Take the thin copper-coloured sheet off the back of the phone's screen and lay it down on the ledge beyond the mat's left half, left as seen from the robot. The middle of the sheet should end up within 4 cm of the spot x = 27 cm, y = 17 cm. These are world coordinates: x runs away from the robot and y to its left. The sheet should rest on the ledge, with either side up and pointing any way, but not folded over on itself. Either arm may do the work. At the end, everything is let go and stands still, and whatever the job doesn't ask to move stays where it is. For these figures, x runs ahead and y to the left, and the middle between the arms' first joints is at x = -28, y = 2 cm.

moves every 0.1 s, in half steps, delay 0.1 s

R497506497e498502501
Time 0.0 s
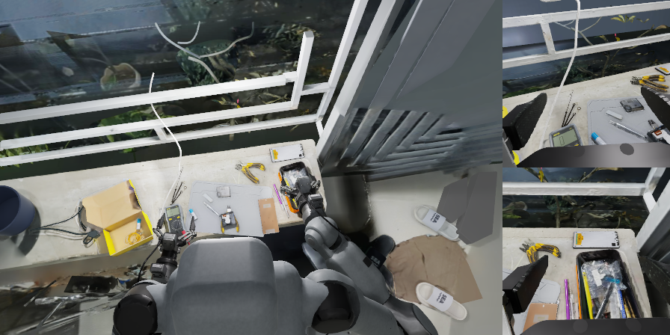C570 R535789349487558580599499517101e604752216 L429787312508527596600501491101e413733156

R486524490493504502500e493512508
R469550476486506504500e487524517
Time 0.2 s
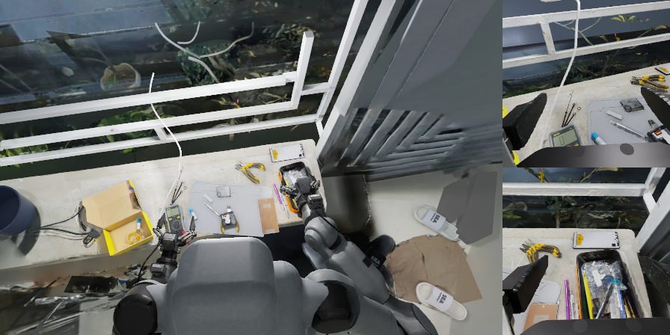C570 R534789349487558581599499517101e604752216 L429787312508527596600501491101e413733156

R449566467482506505500e482532526
R434580454478504504500e478538533
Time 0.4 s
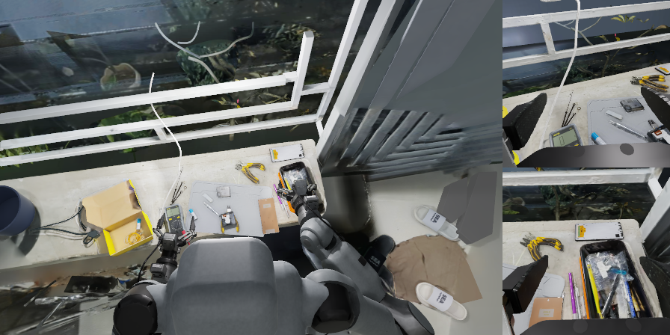C570 R532794347488561578599501514101e603754218 L429787312508527596600501491101e413733156

R421584444474502503500e474540540
R416584432473500500500e470540545
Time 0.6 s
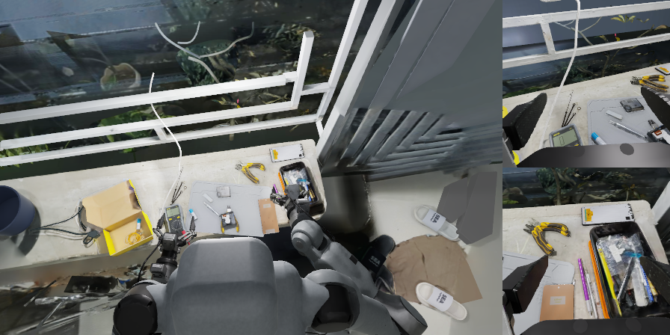C570 R525804340489569572599504511101e600759222 L429787312508527596600501491101e413733156

R415574427476496497500e472538546
R423564428479494494500e473532544
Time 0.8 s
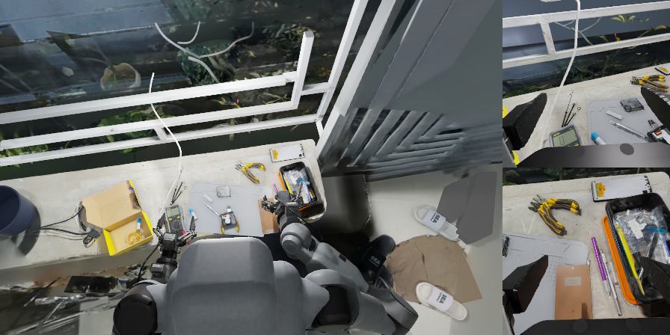C570 R517812333490575565599504510101e597763226 L429787312508527596600501491101e413733156

R435550435481492492500e475528543
R451536448486492492500e481520536
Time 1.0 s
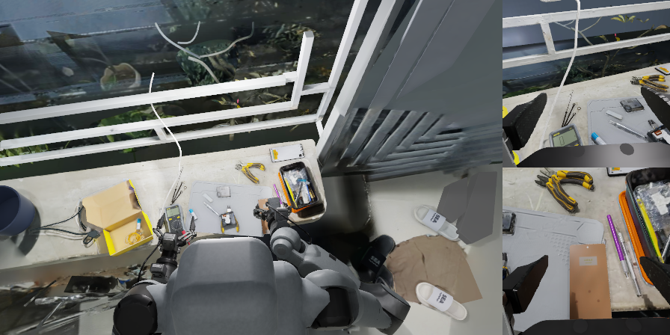C570 R510818326491580559599502512101e594766230 L429787312508527596600501491101e413733156

R470520468493494494500e489512524
R485508487e495504509
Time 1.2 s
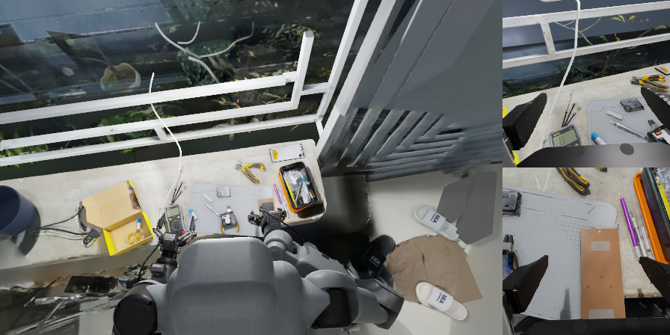C570 R506821322492583556599500514101e593768233 L429787312508527596600501491101e413733156

R497502497
hold
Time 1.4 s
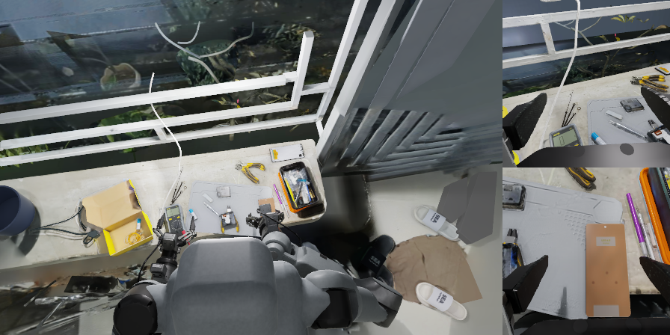C570 R505822321492583555599500515101e592768234 L429787312508527596600501491101e413733156

hold
hold
R496512513502500501460
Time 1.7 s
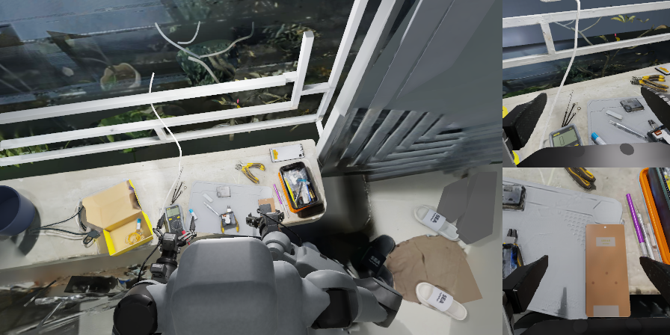C570 R505822321492583555599500515101e592768234 L429787312508527596600501491101e413733156

R490524526506500502460
R491534531506500500460e504498537
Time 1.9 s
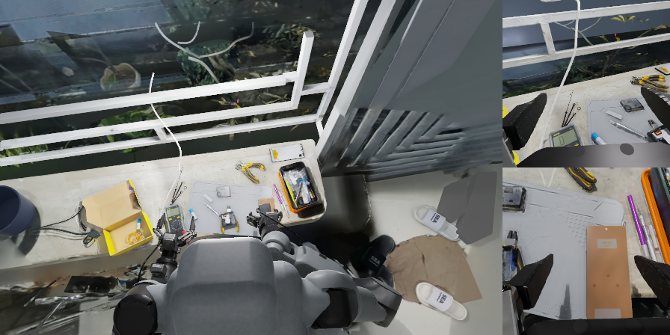C570 R504823322491582556599500515082e592768235 L429787312508527596600501491101e413733156

R492538527504500499461e507496542
R497536526504500499473
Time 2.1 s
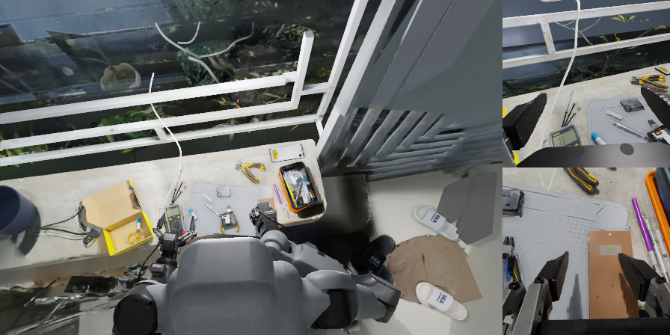C570 R503826325491581558599501515054e592768238 L429787312508527596600501491101e413733156

R498534520502500499484
R499532512
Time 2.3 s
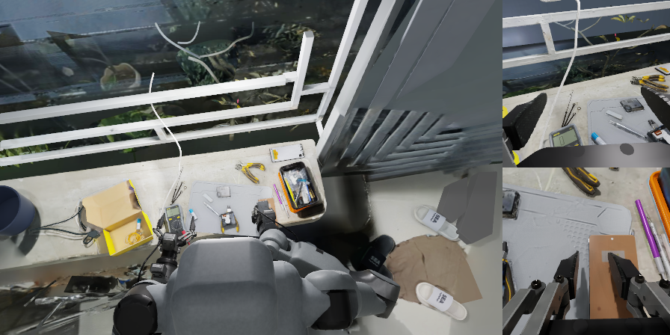C570 R503829328491580559599500515035e592768240 L429787312508527596600501491101e413733156

R499526510e503496524
R500518506e508492523
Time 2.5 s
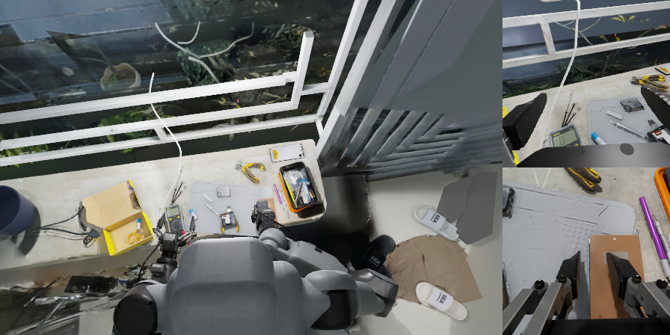C570 R502832329491580559599500515033e592769241 L429787312508527596600501491101e413733156

R503512505
R500508500
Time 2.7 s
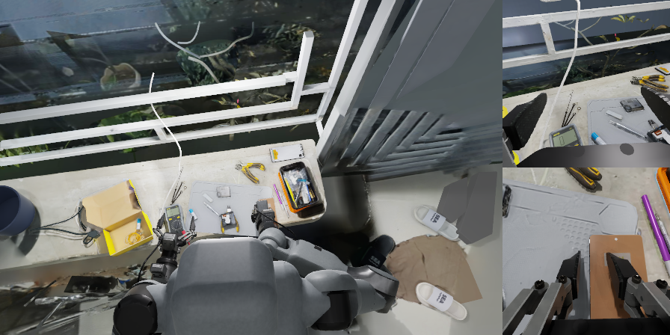C570 R502834329491580559599500515033e592768243 L429787312508527596600501491101e413733156

R500506500
R500502500500500500468
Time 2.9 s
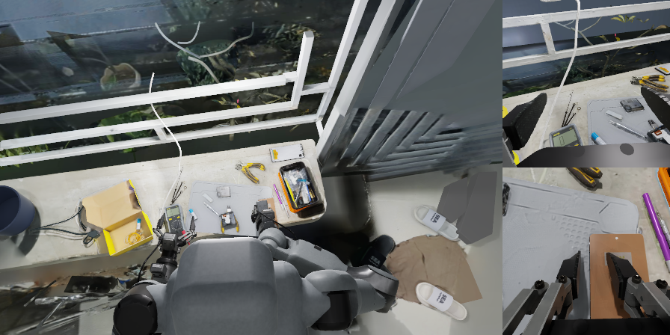C570 R502834329491580559599500515033e592768244 L429787312508527596600501491101e413733156

R499502502500500500468e507494512
R500502500499500502478e508492515
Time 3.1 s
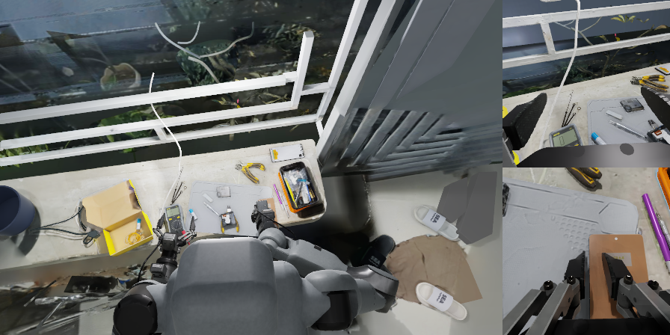C570 R502834329491580559599500515016e592768244 L429787312508527596600501491101e413733156

R504500501500500500493
R502490501500500500493
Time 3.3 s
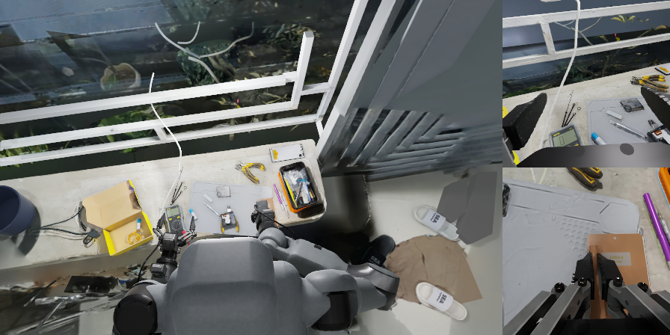C570 R502834330491580559599500515009e593768245 L429787312508527596600501491101e413733156

R500480500500500500493
R499458502
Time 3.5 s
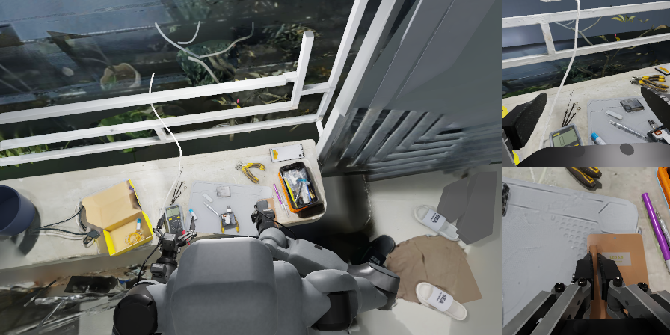C570 R502834329491580559599500515009e593767245 L429787312508527596600501491101e413733156

R499442502
R496458505
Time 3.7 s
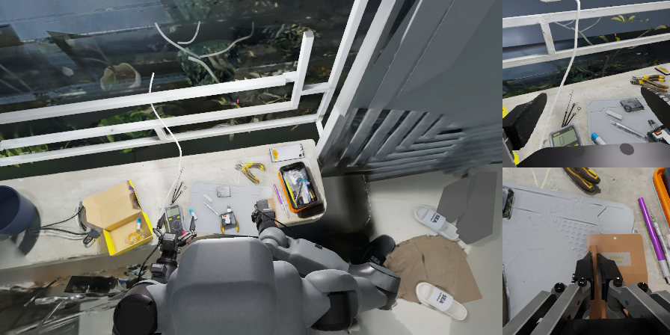C570 R503831329492580559599500515009e593767246 L429787312508527596600501491101e413733156

R497482503e506494514
Re505494512
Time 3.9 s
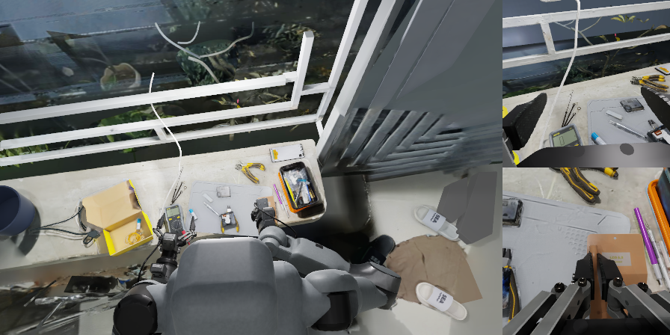C570 R502826329491580559599500515009e594767246 L429787312508527596600501491101e413733156

hold
hold
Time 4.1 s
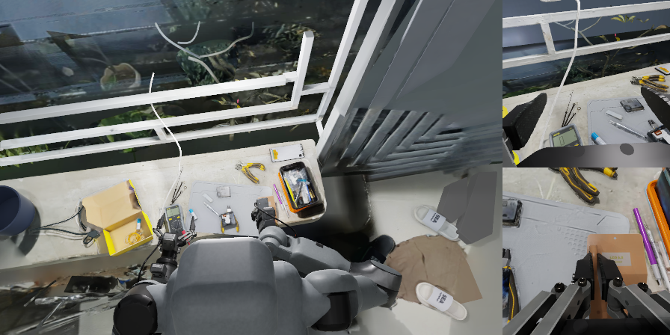C570 R502826329491580559599500515009e594766247 L429787312508527596600501491101e413733156

hold
R496458505500486500493
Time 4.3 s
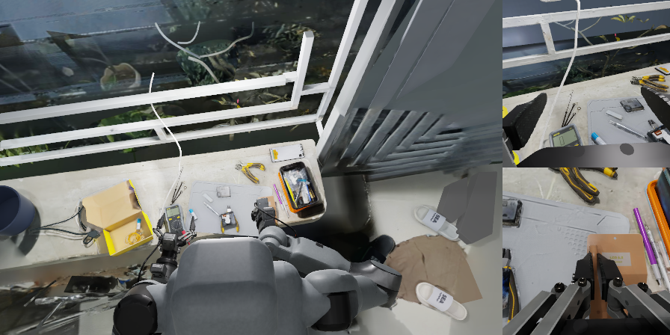C570 R502826329491580559599500515009e594766248 L429787312508527596600501491101e413733156

R493418508500474500493
R489398524504468501493
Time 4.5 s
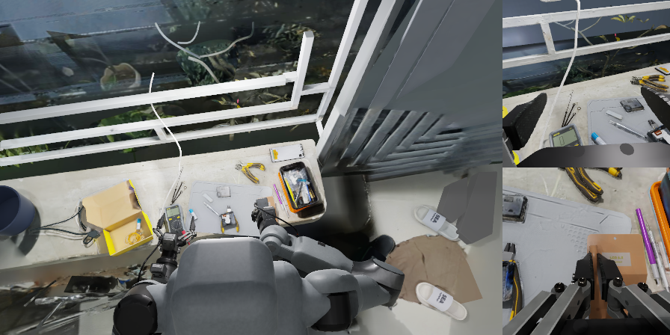C570 R502822329488581557598500521009e597764249 L429787312508527596600501491101e413733156

R482408526504464501493e549428566
R480428532504470501493e539430574
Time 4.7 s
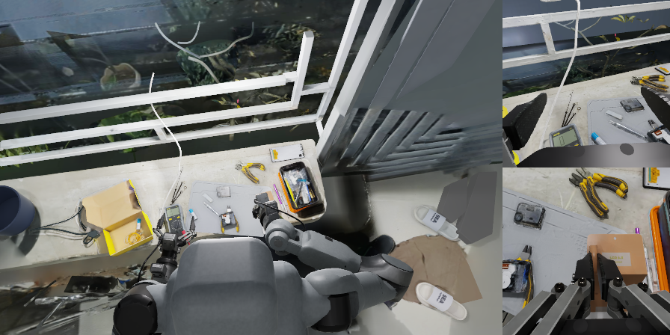C570 R500813330480581555594501533009e601758254 L429787312508527596600501491101e413733156

R479442538504474499493
R468456537502476501493
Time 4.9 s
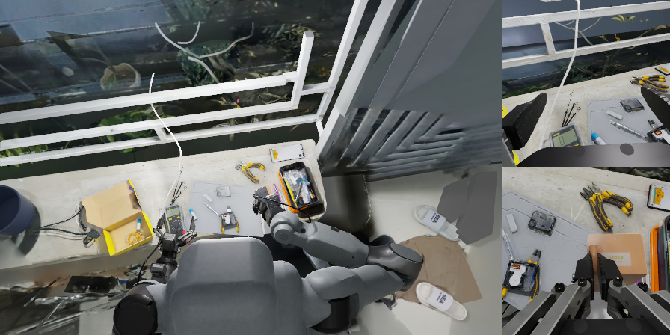C570 R498806333474580554590500543009e605752260 L429787312508527596600501491101e413733156

R468460545502478501492e498468564
R463466554502480501493e497452582
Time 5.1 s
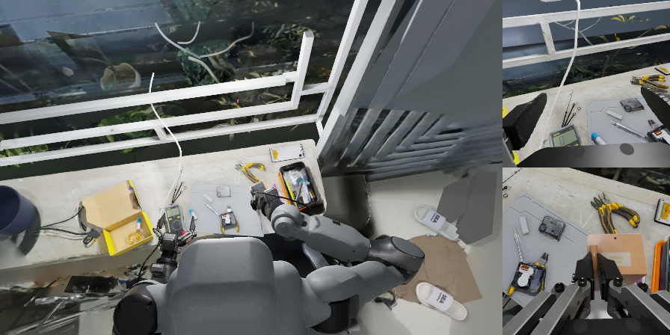C570 R494803336469580551586501551009e605749266 L429787312508527596600501491101e413733156

R462472558503480497493
R459484561503478497493
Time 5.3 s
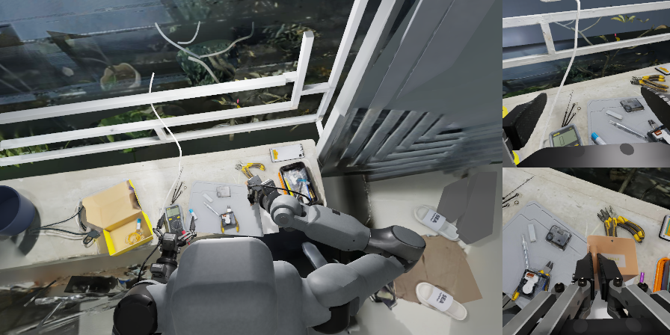C570 R490799341465580549582501557009e604744274 L429787312508527596600501491101e413733156

R457492562501476498493e483434587
R477498550501486498492e490444564
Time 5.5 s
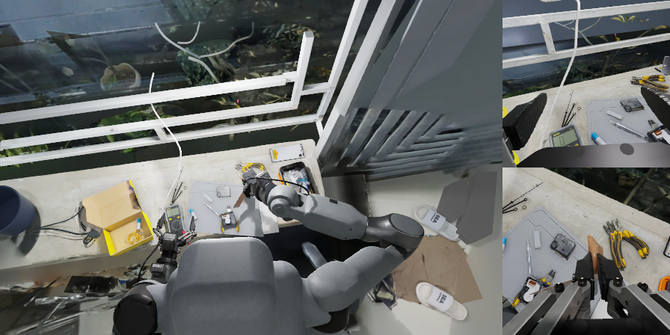C570 R485798346461580545577501564009e603739282 L429787312508527596600501491101e413733156

R476500553502488499493
R462506551501482498493
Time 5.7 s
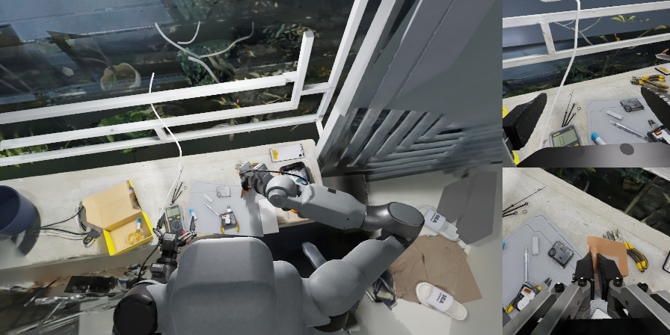C570 R482798351459580544573500568009e601734288 L429787312508527596600501491101e413733156

R461504564501482498493e466458565
R463504568502482499493
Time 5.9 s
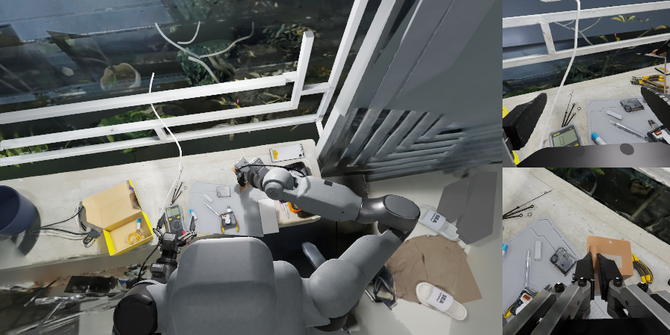C570 R477798355455580540568501573009e598732293 L429787312508527596600501491101e413733156

R463506568502482499493
R466510561501484498493e459460555
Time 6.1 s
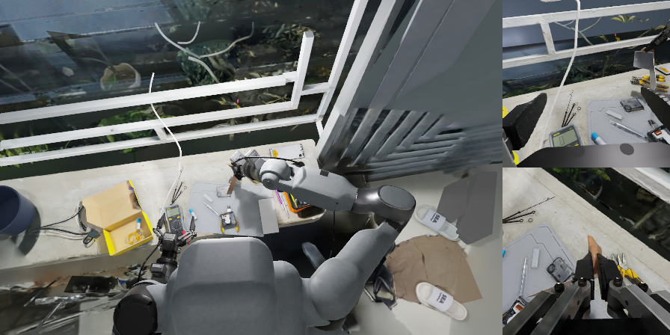C570 R472798361452580537562501578009e595728299 L429787312508527596600501491101e413733156

R466510561501484498493e454452557
R465512565501480496493
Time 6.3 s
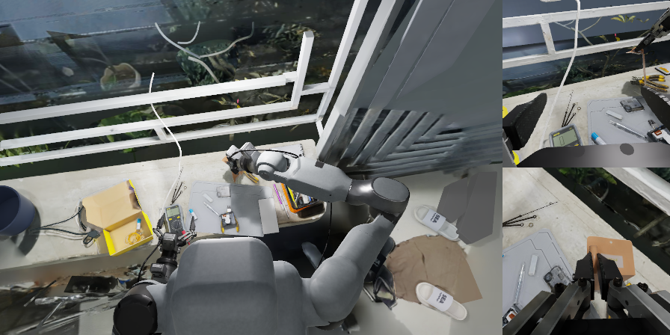C570 R468799366450580534557501582009e590725304 L429787312508527596600501491101e413733156

R474512553501486498493
R474516553501486498493
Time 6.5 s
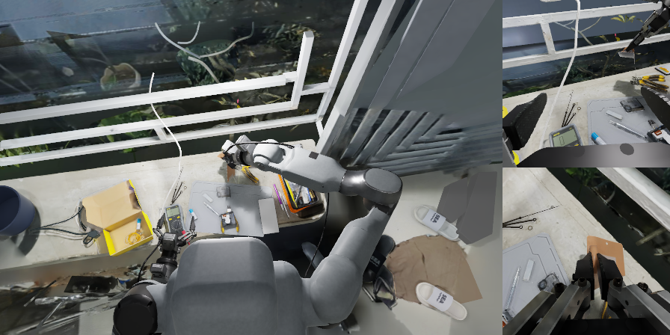C570 R464800371448580530551501586009e585721309 L429787312508527596600501491101e413733156

R466524553501480498493e438454547
R471518548502486499493e443448544
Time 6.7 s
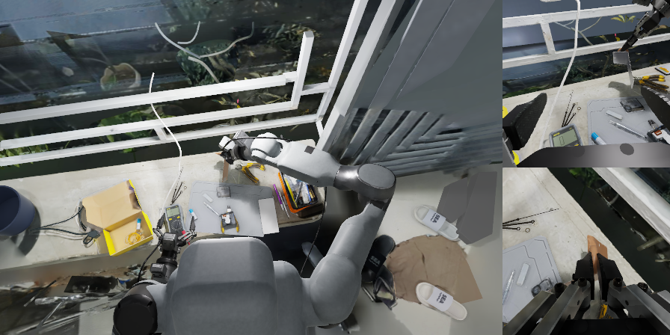C570 R460802374446580526545501589009e581719313 L429787312508527596600501491101e413733156

R475524543503484497493
R458536529501474498493
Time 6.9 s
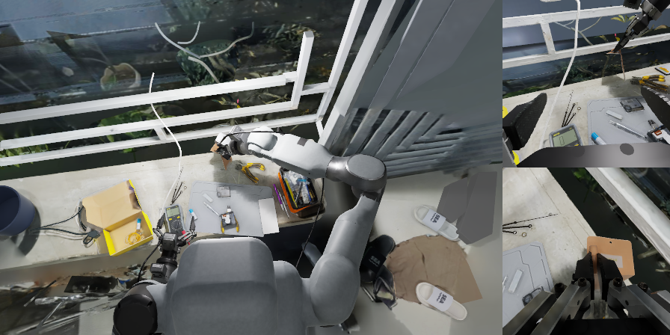C570 R456803379444580524539500592009e574715317 L429787312508527596600501491101e413733156

R467528522501480498493
R477526500501490498493
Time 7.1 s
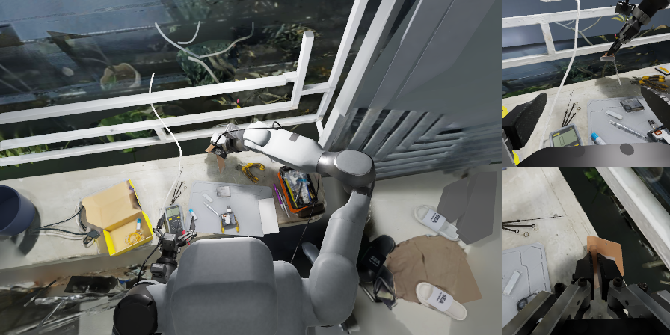C570 R451807380442580518530500595009e568714320 L429787312508527596600501491101e413733156

R469528472500488500493e469496512
R454534451500484500493e463498512
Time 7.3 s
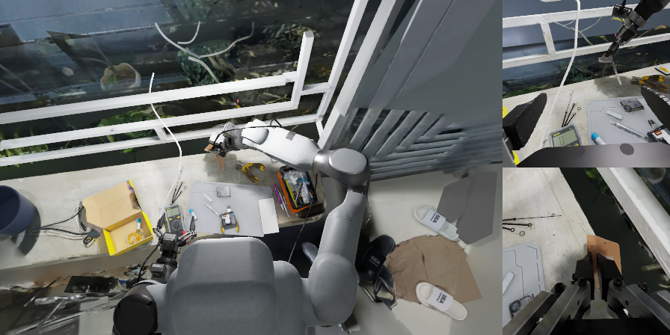C570 R449809380442580517527500596009e565714321 L429787312508527596600501491101e413733156

R462542460501490498493
R461548468501494498493
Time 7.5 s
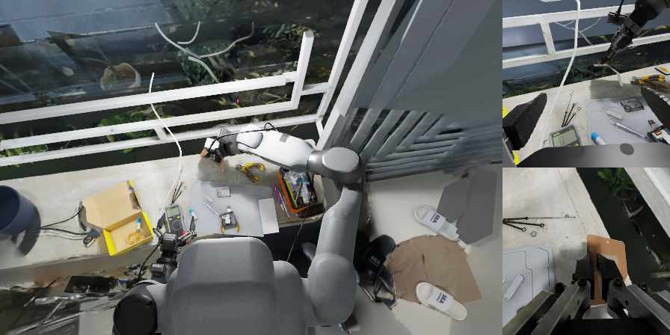C570 R444812375441580514522500598009e561715322 L429787312508527596600501491101e413733156

R458552465
R462554472
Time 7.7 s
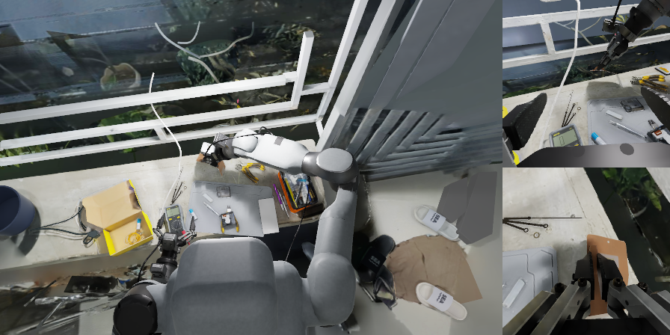C570 R441815373441580513521499598009e558716322 L429787312508527596600501491101e413733156

R470552481
R479548486
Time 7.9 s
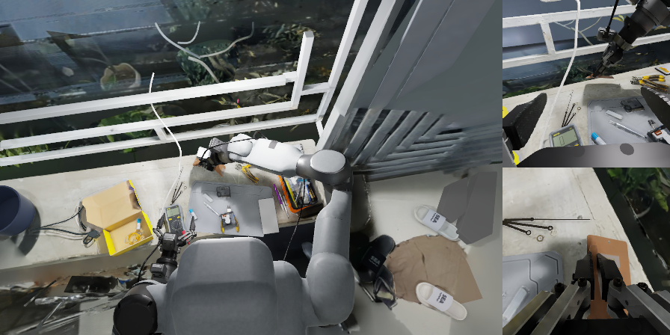C570 R436821369441580512520500598009e554720323 L429787312508527596600501491101e413733156

R484540491
R489532495
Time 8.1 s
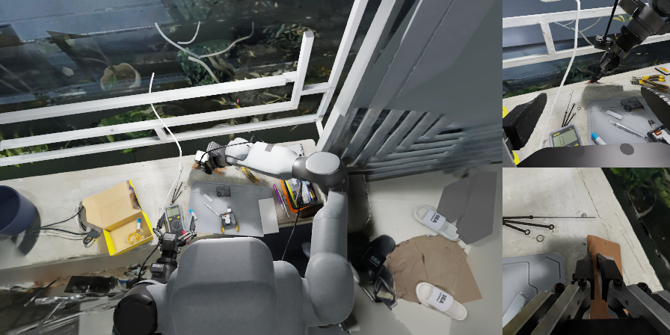C570 R434826368441580512520500598009e552723322 L429787312508527596600501491101e413733156

R493528496
R495524496
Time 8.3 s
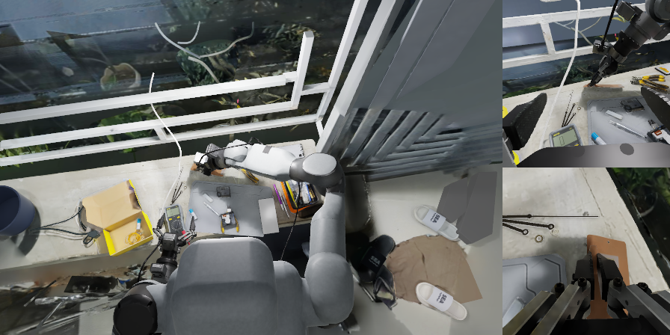C570 R433828367441580512520500598009e550724322 L429787312508527596600501491101e413733156

R494520498
R496518499
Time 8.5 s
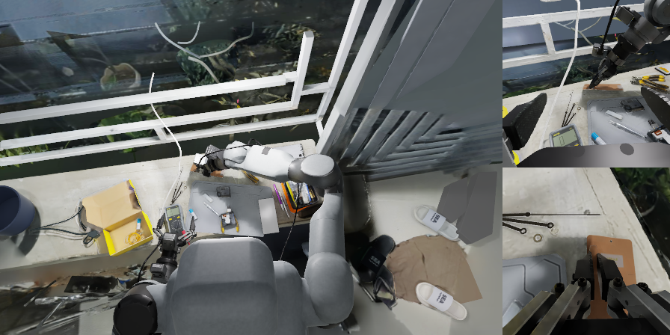C570 R433830367441580512520500598009e549726322 L429787312508527596600501491101e413733156

R498518499e498524493
R499516498e500524492
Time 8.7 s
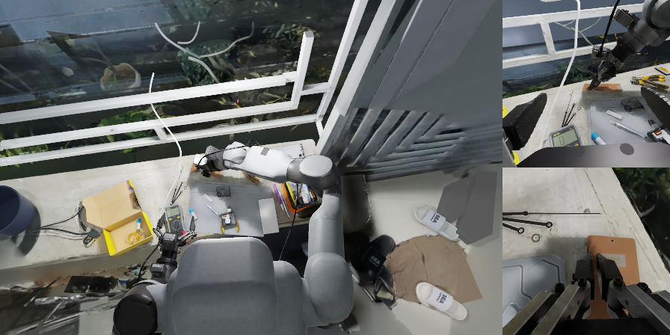C570 R432831367441580512520500598009e548727322 L429787312508527596600501491101e413733156

R497512497
R498510499
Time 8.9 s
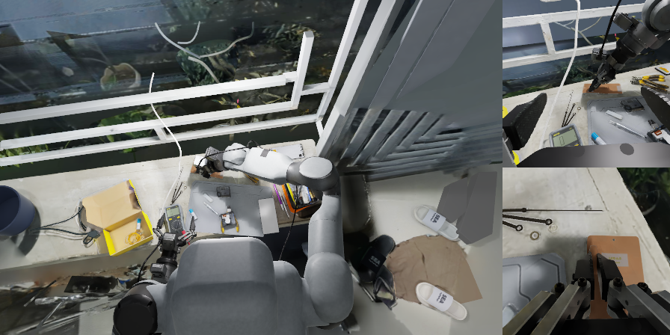C570 R432833367441580512520499598009e548729321 L429787312508527596600501491101e413733156

R498506499
hold
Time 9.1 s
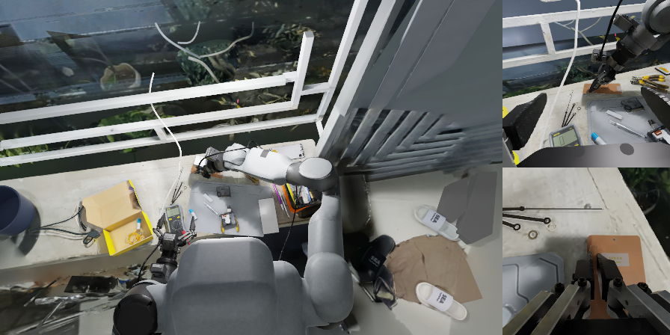C570 R432834367442580512520500598009e548730321 L429787312508527596600501491101e413733156

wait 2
R498498499499500502525
R498496499499500502525
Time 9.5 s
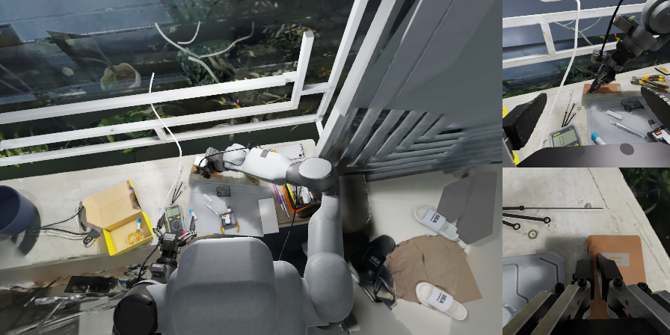C570 R432834367441580512520500598010e548730321 L429787312508527596600501491101e413733156

R502494501500500500520
R502492501500500500505
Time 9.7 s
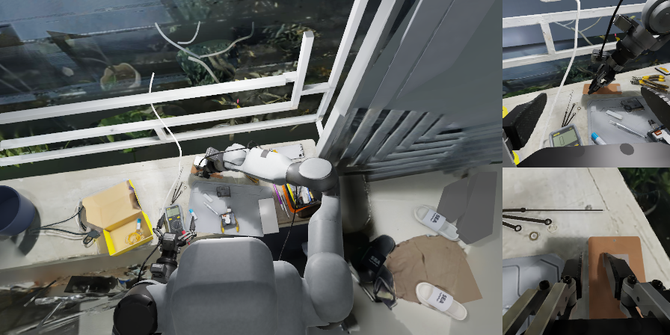C570 R432834367441580512520500598030e548730321 L429787312508527596600501491101e413733156

R506476500
R511464499
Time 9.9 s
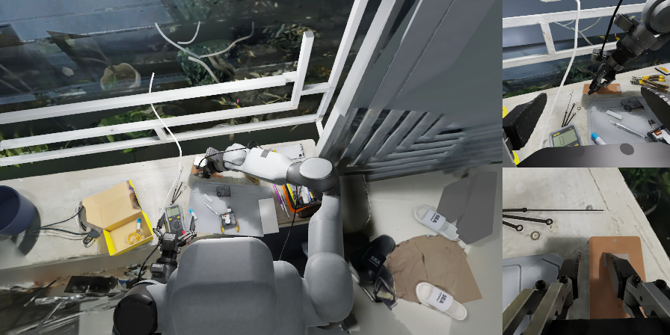C570 R432834366441580512520500598032e548730321 L429787312508527596600501491101e413733156

R517452505500500500539
R521448506500500500539
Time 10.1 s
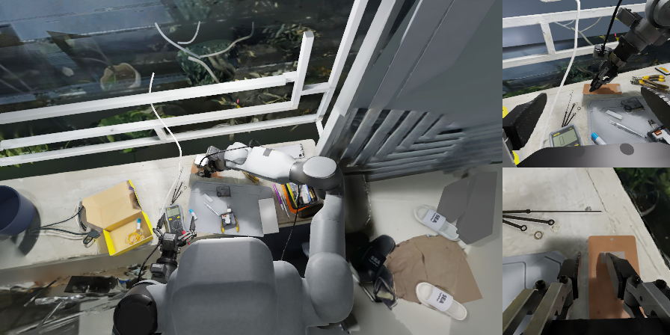C570 R434830366441580512520500598037e551727321 L429787312508527596600501491101e413733156

R532442513500500500528
R537440515500500500509
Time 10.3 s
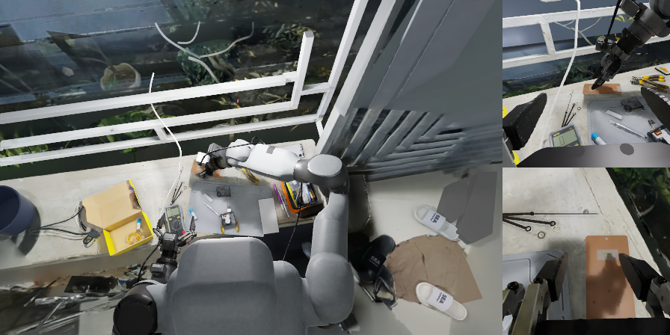C570 R436825367441580512520500598065e554724321 L429787312508527596600501491101e413733156

R545436524
R551434525
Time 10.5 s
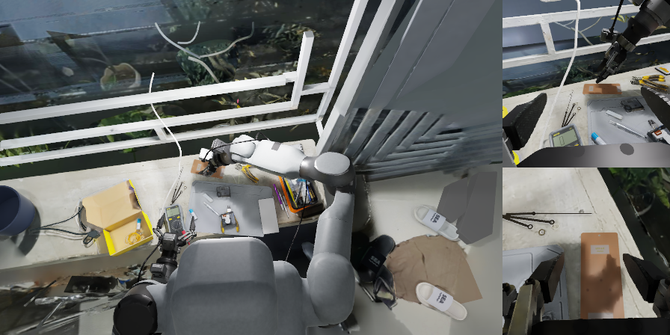C570 R440819369441580512520500598070e559721321 L429787312508527596600501491101e413733156

R532456518
R510482507
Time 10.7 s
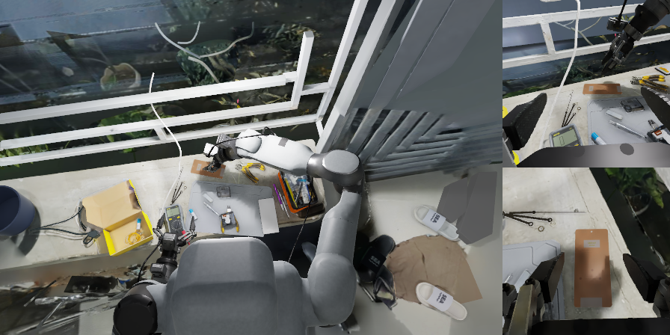C570 R445814372441580512520500598070e563717321 L429787312508527596600501491101e413733156

R495498494
hold
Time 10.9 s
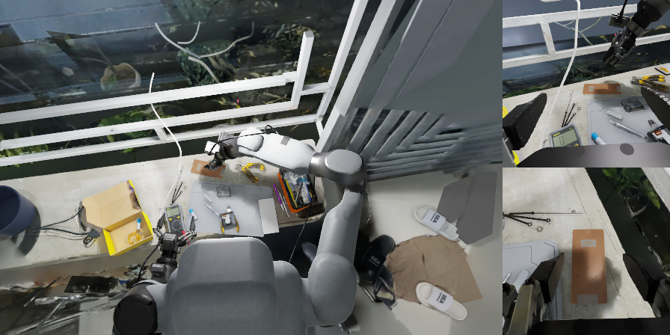C570 R446812372441580512520500598070e564716321 L429787312508527596600501491101e413733156

hold
hold
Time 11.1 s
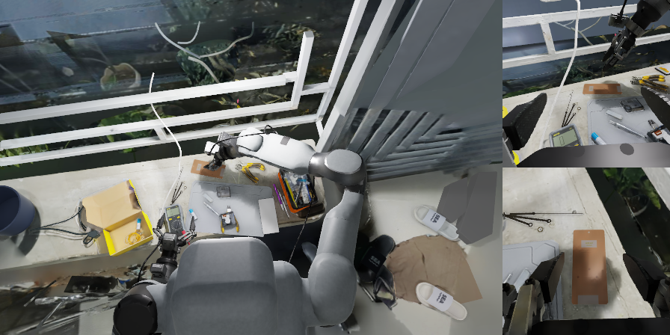C570 R445812372441580512520500598070e563716321 L429787312508527596600501491101e413733156

hold
hold
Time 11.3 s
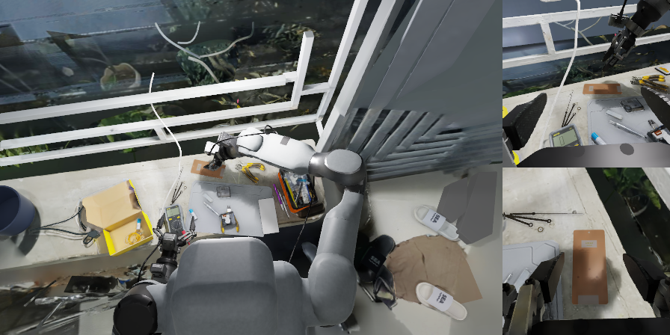C570 R445812372441580512520500598070e563716321 L429787312508527596600501491101e413733156

hold
hold
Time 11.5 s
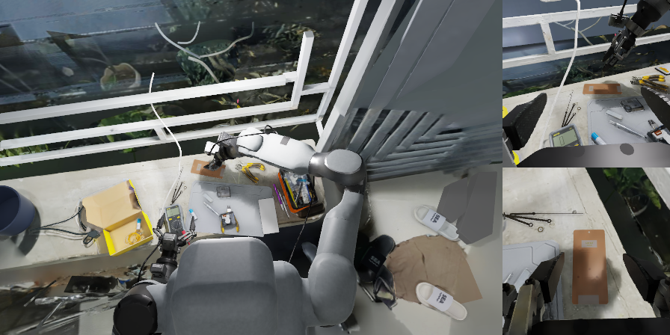C570 R446812372441580512520500598070e563716321 L429787312508527596600501491101e413733156

hold
hold
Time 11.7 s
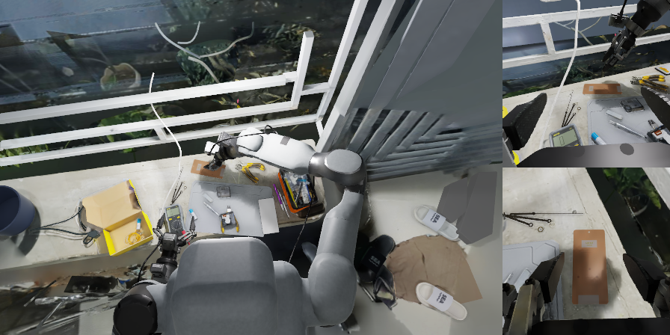C570 R446812372441580512520500598070e563716321 L429787312508527596600501491101e413733156

hold
hold
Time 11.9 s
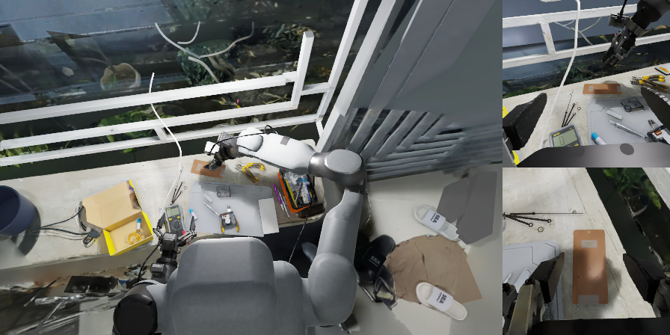C570 R446812372441580512520500598070e563716321 L429787312508527596600501491101e413733156

hold
hold
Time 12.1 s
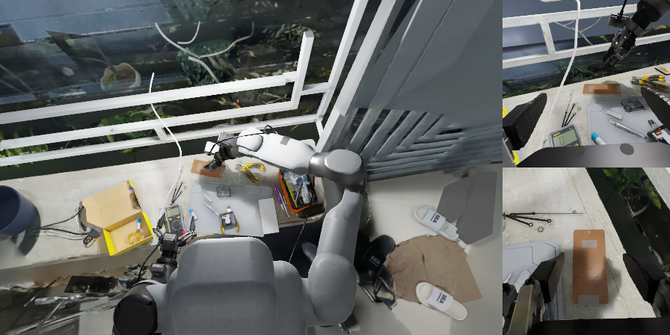C570 R446812372441580512520500598070e563716321 L429787312508527596600501491101e413733156

done
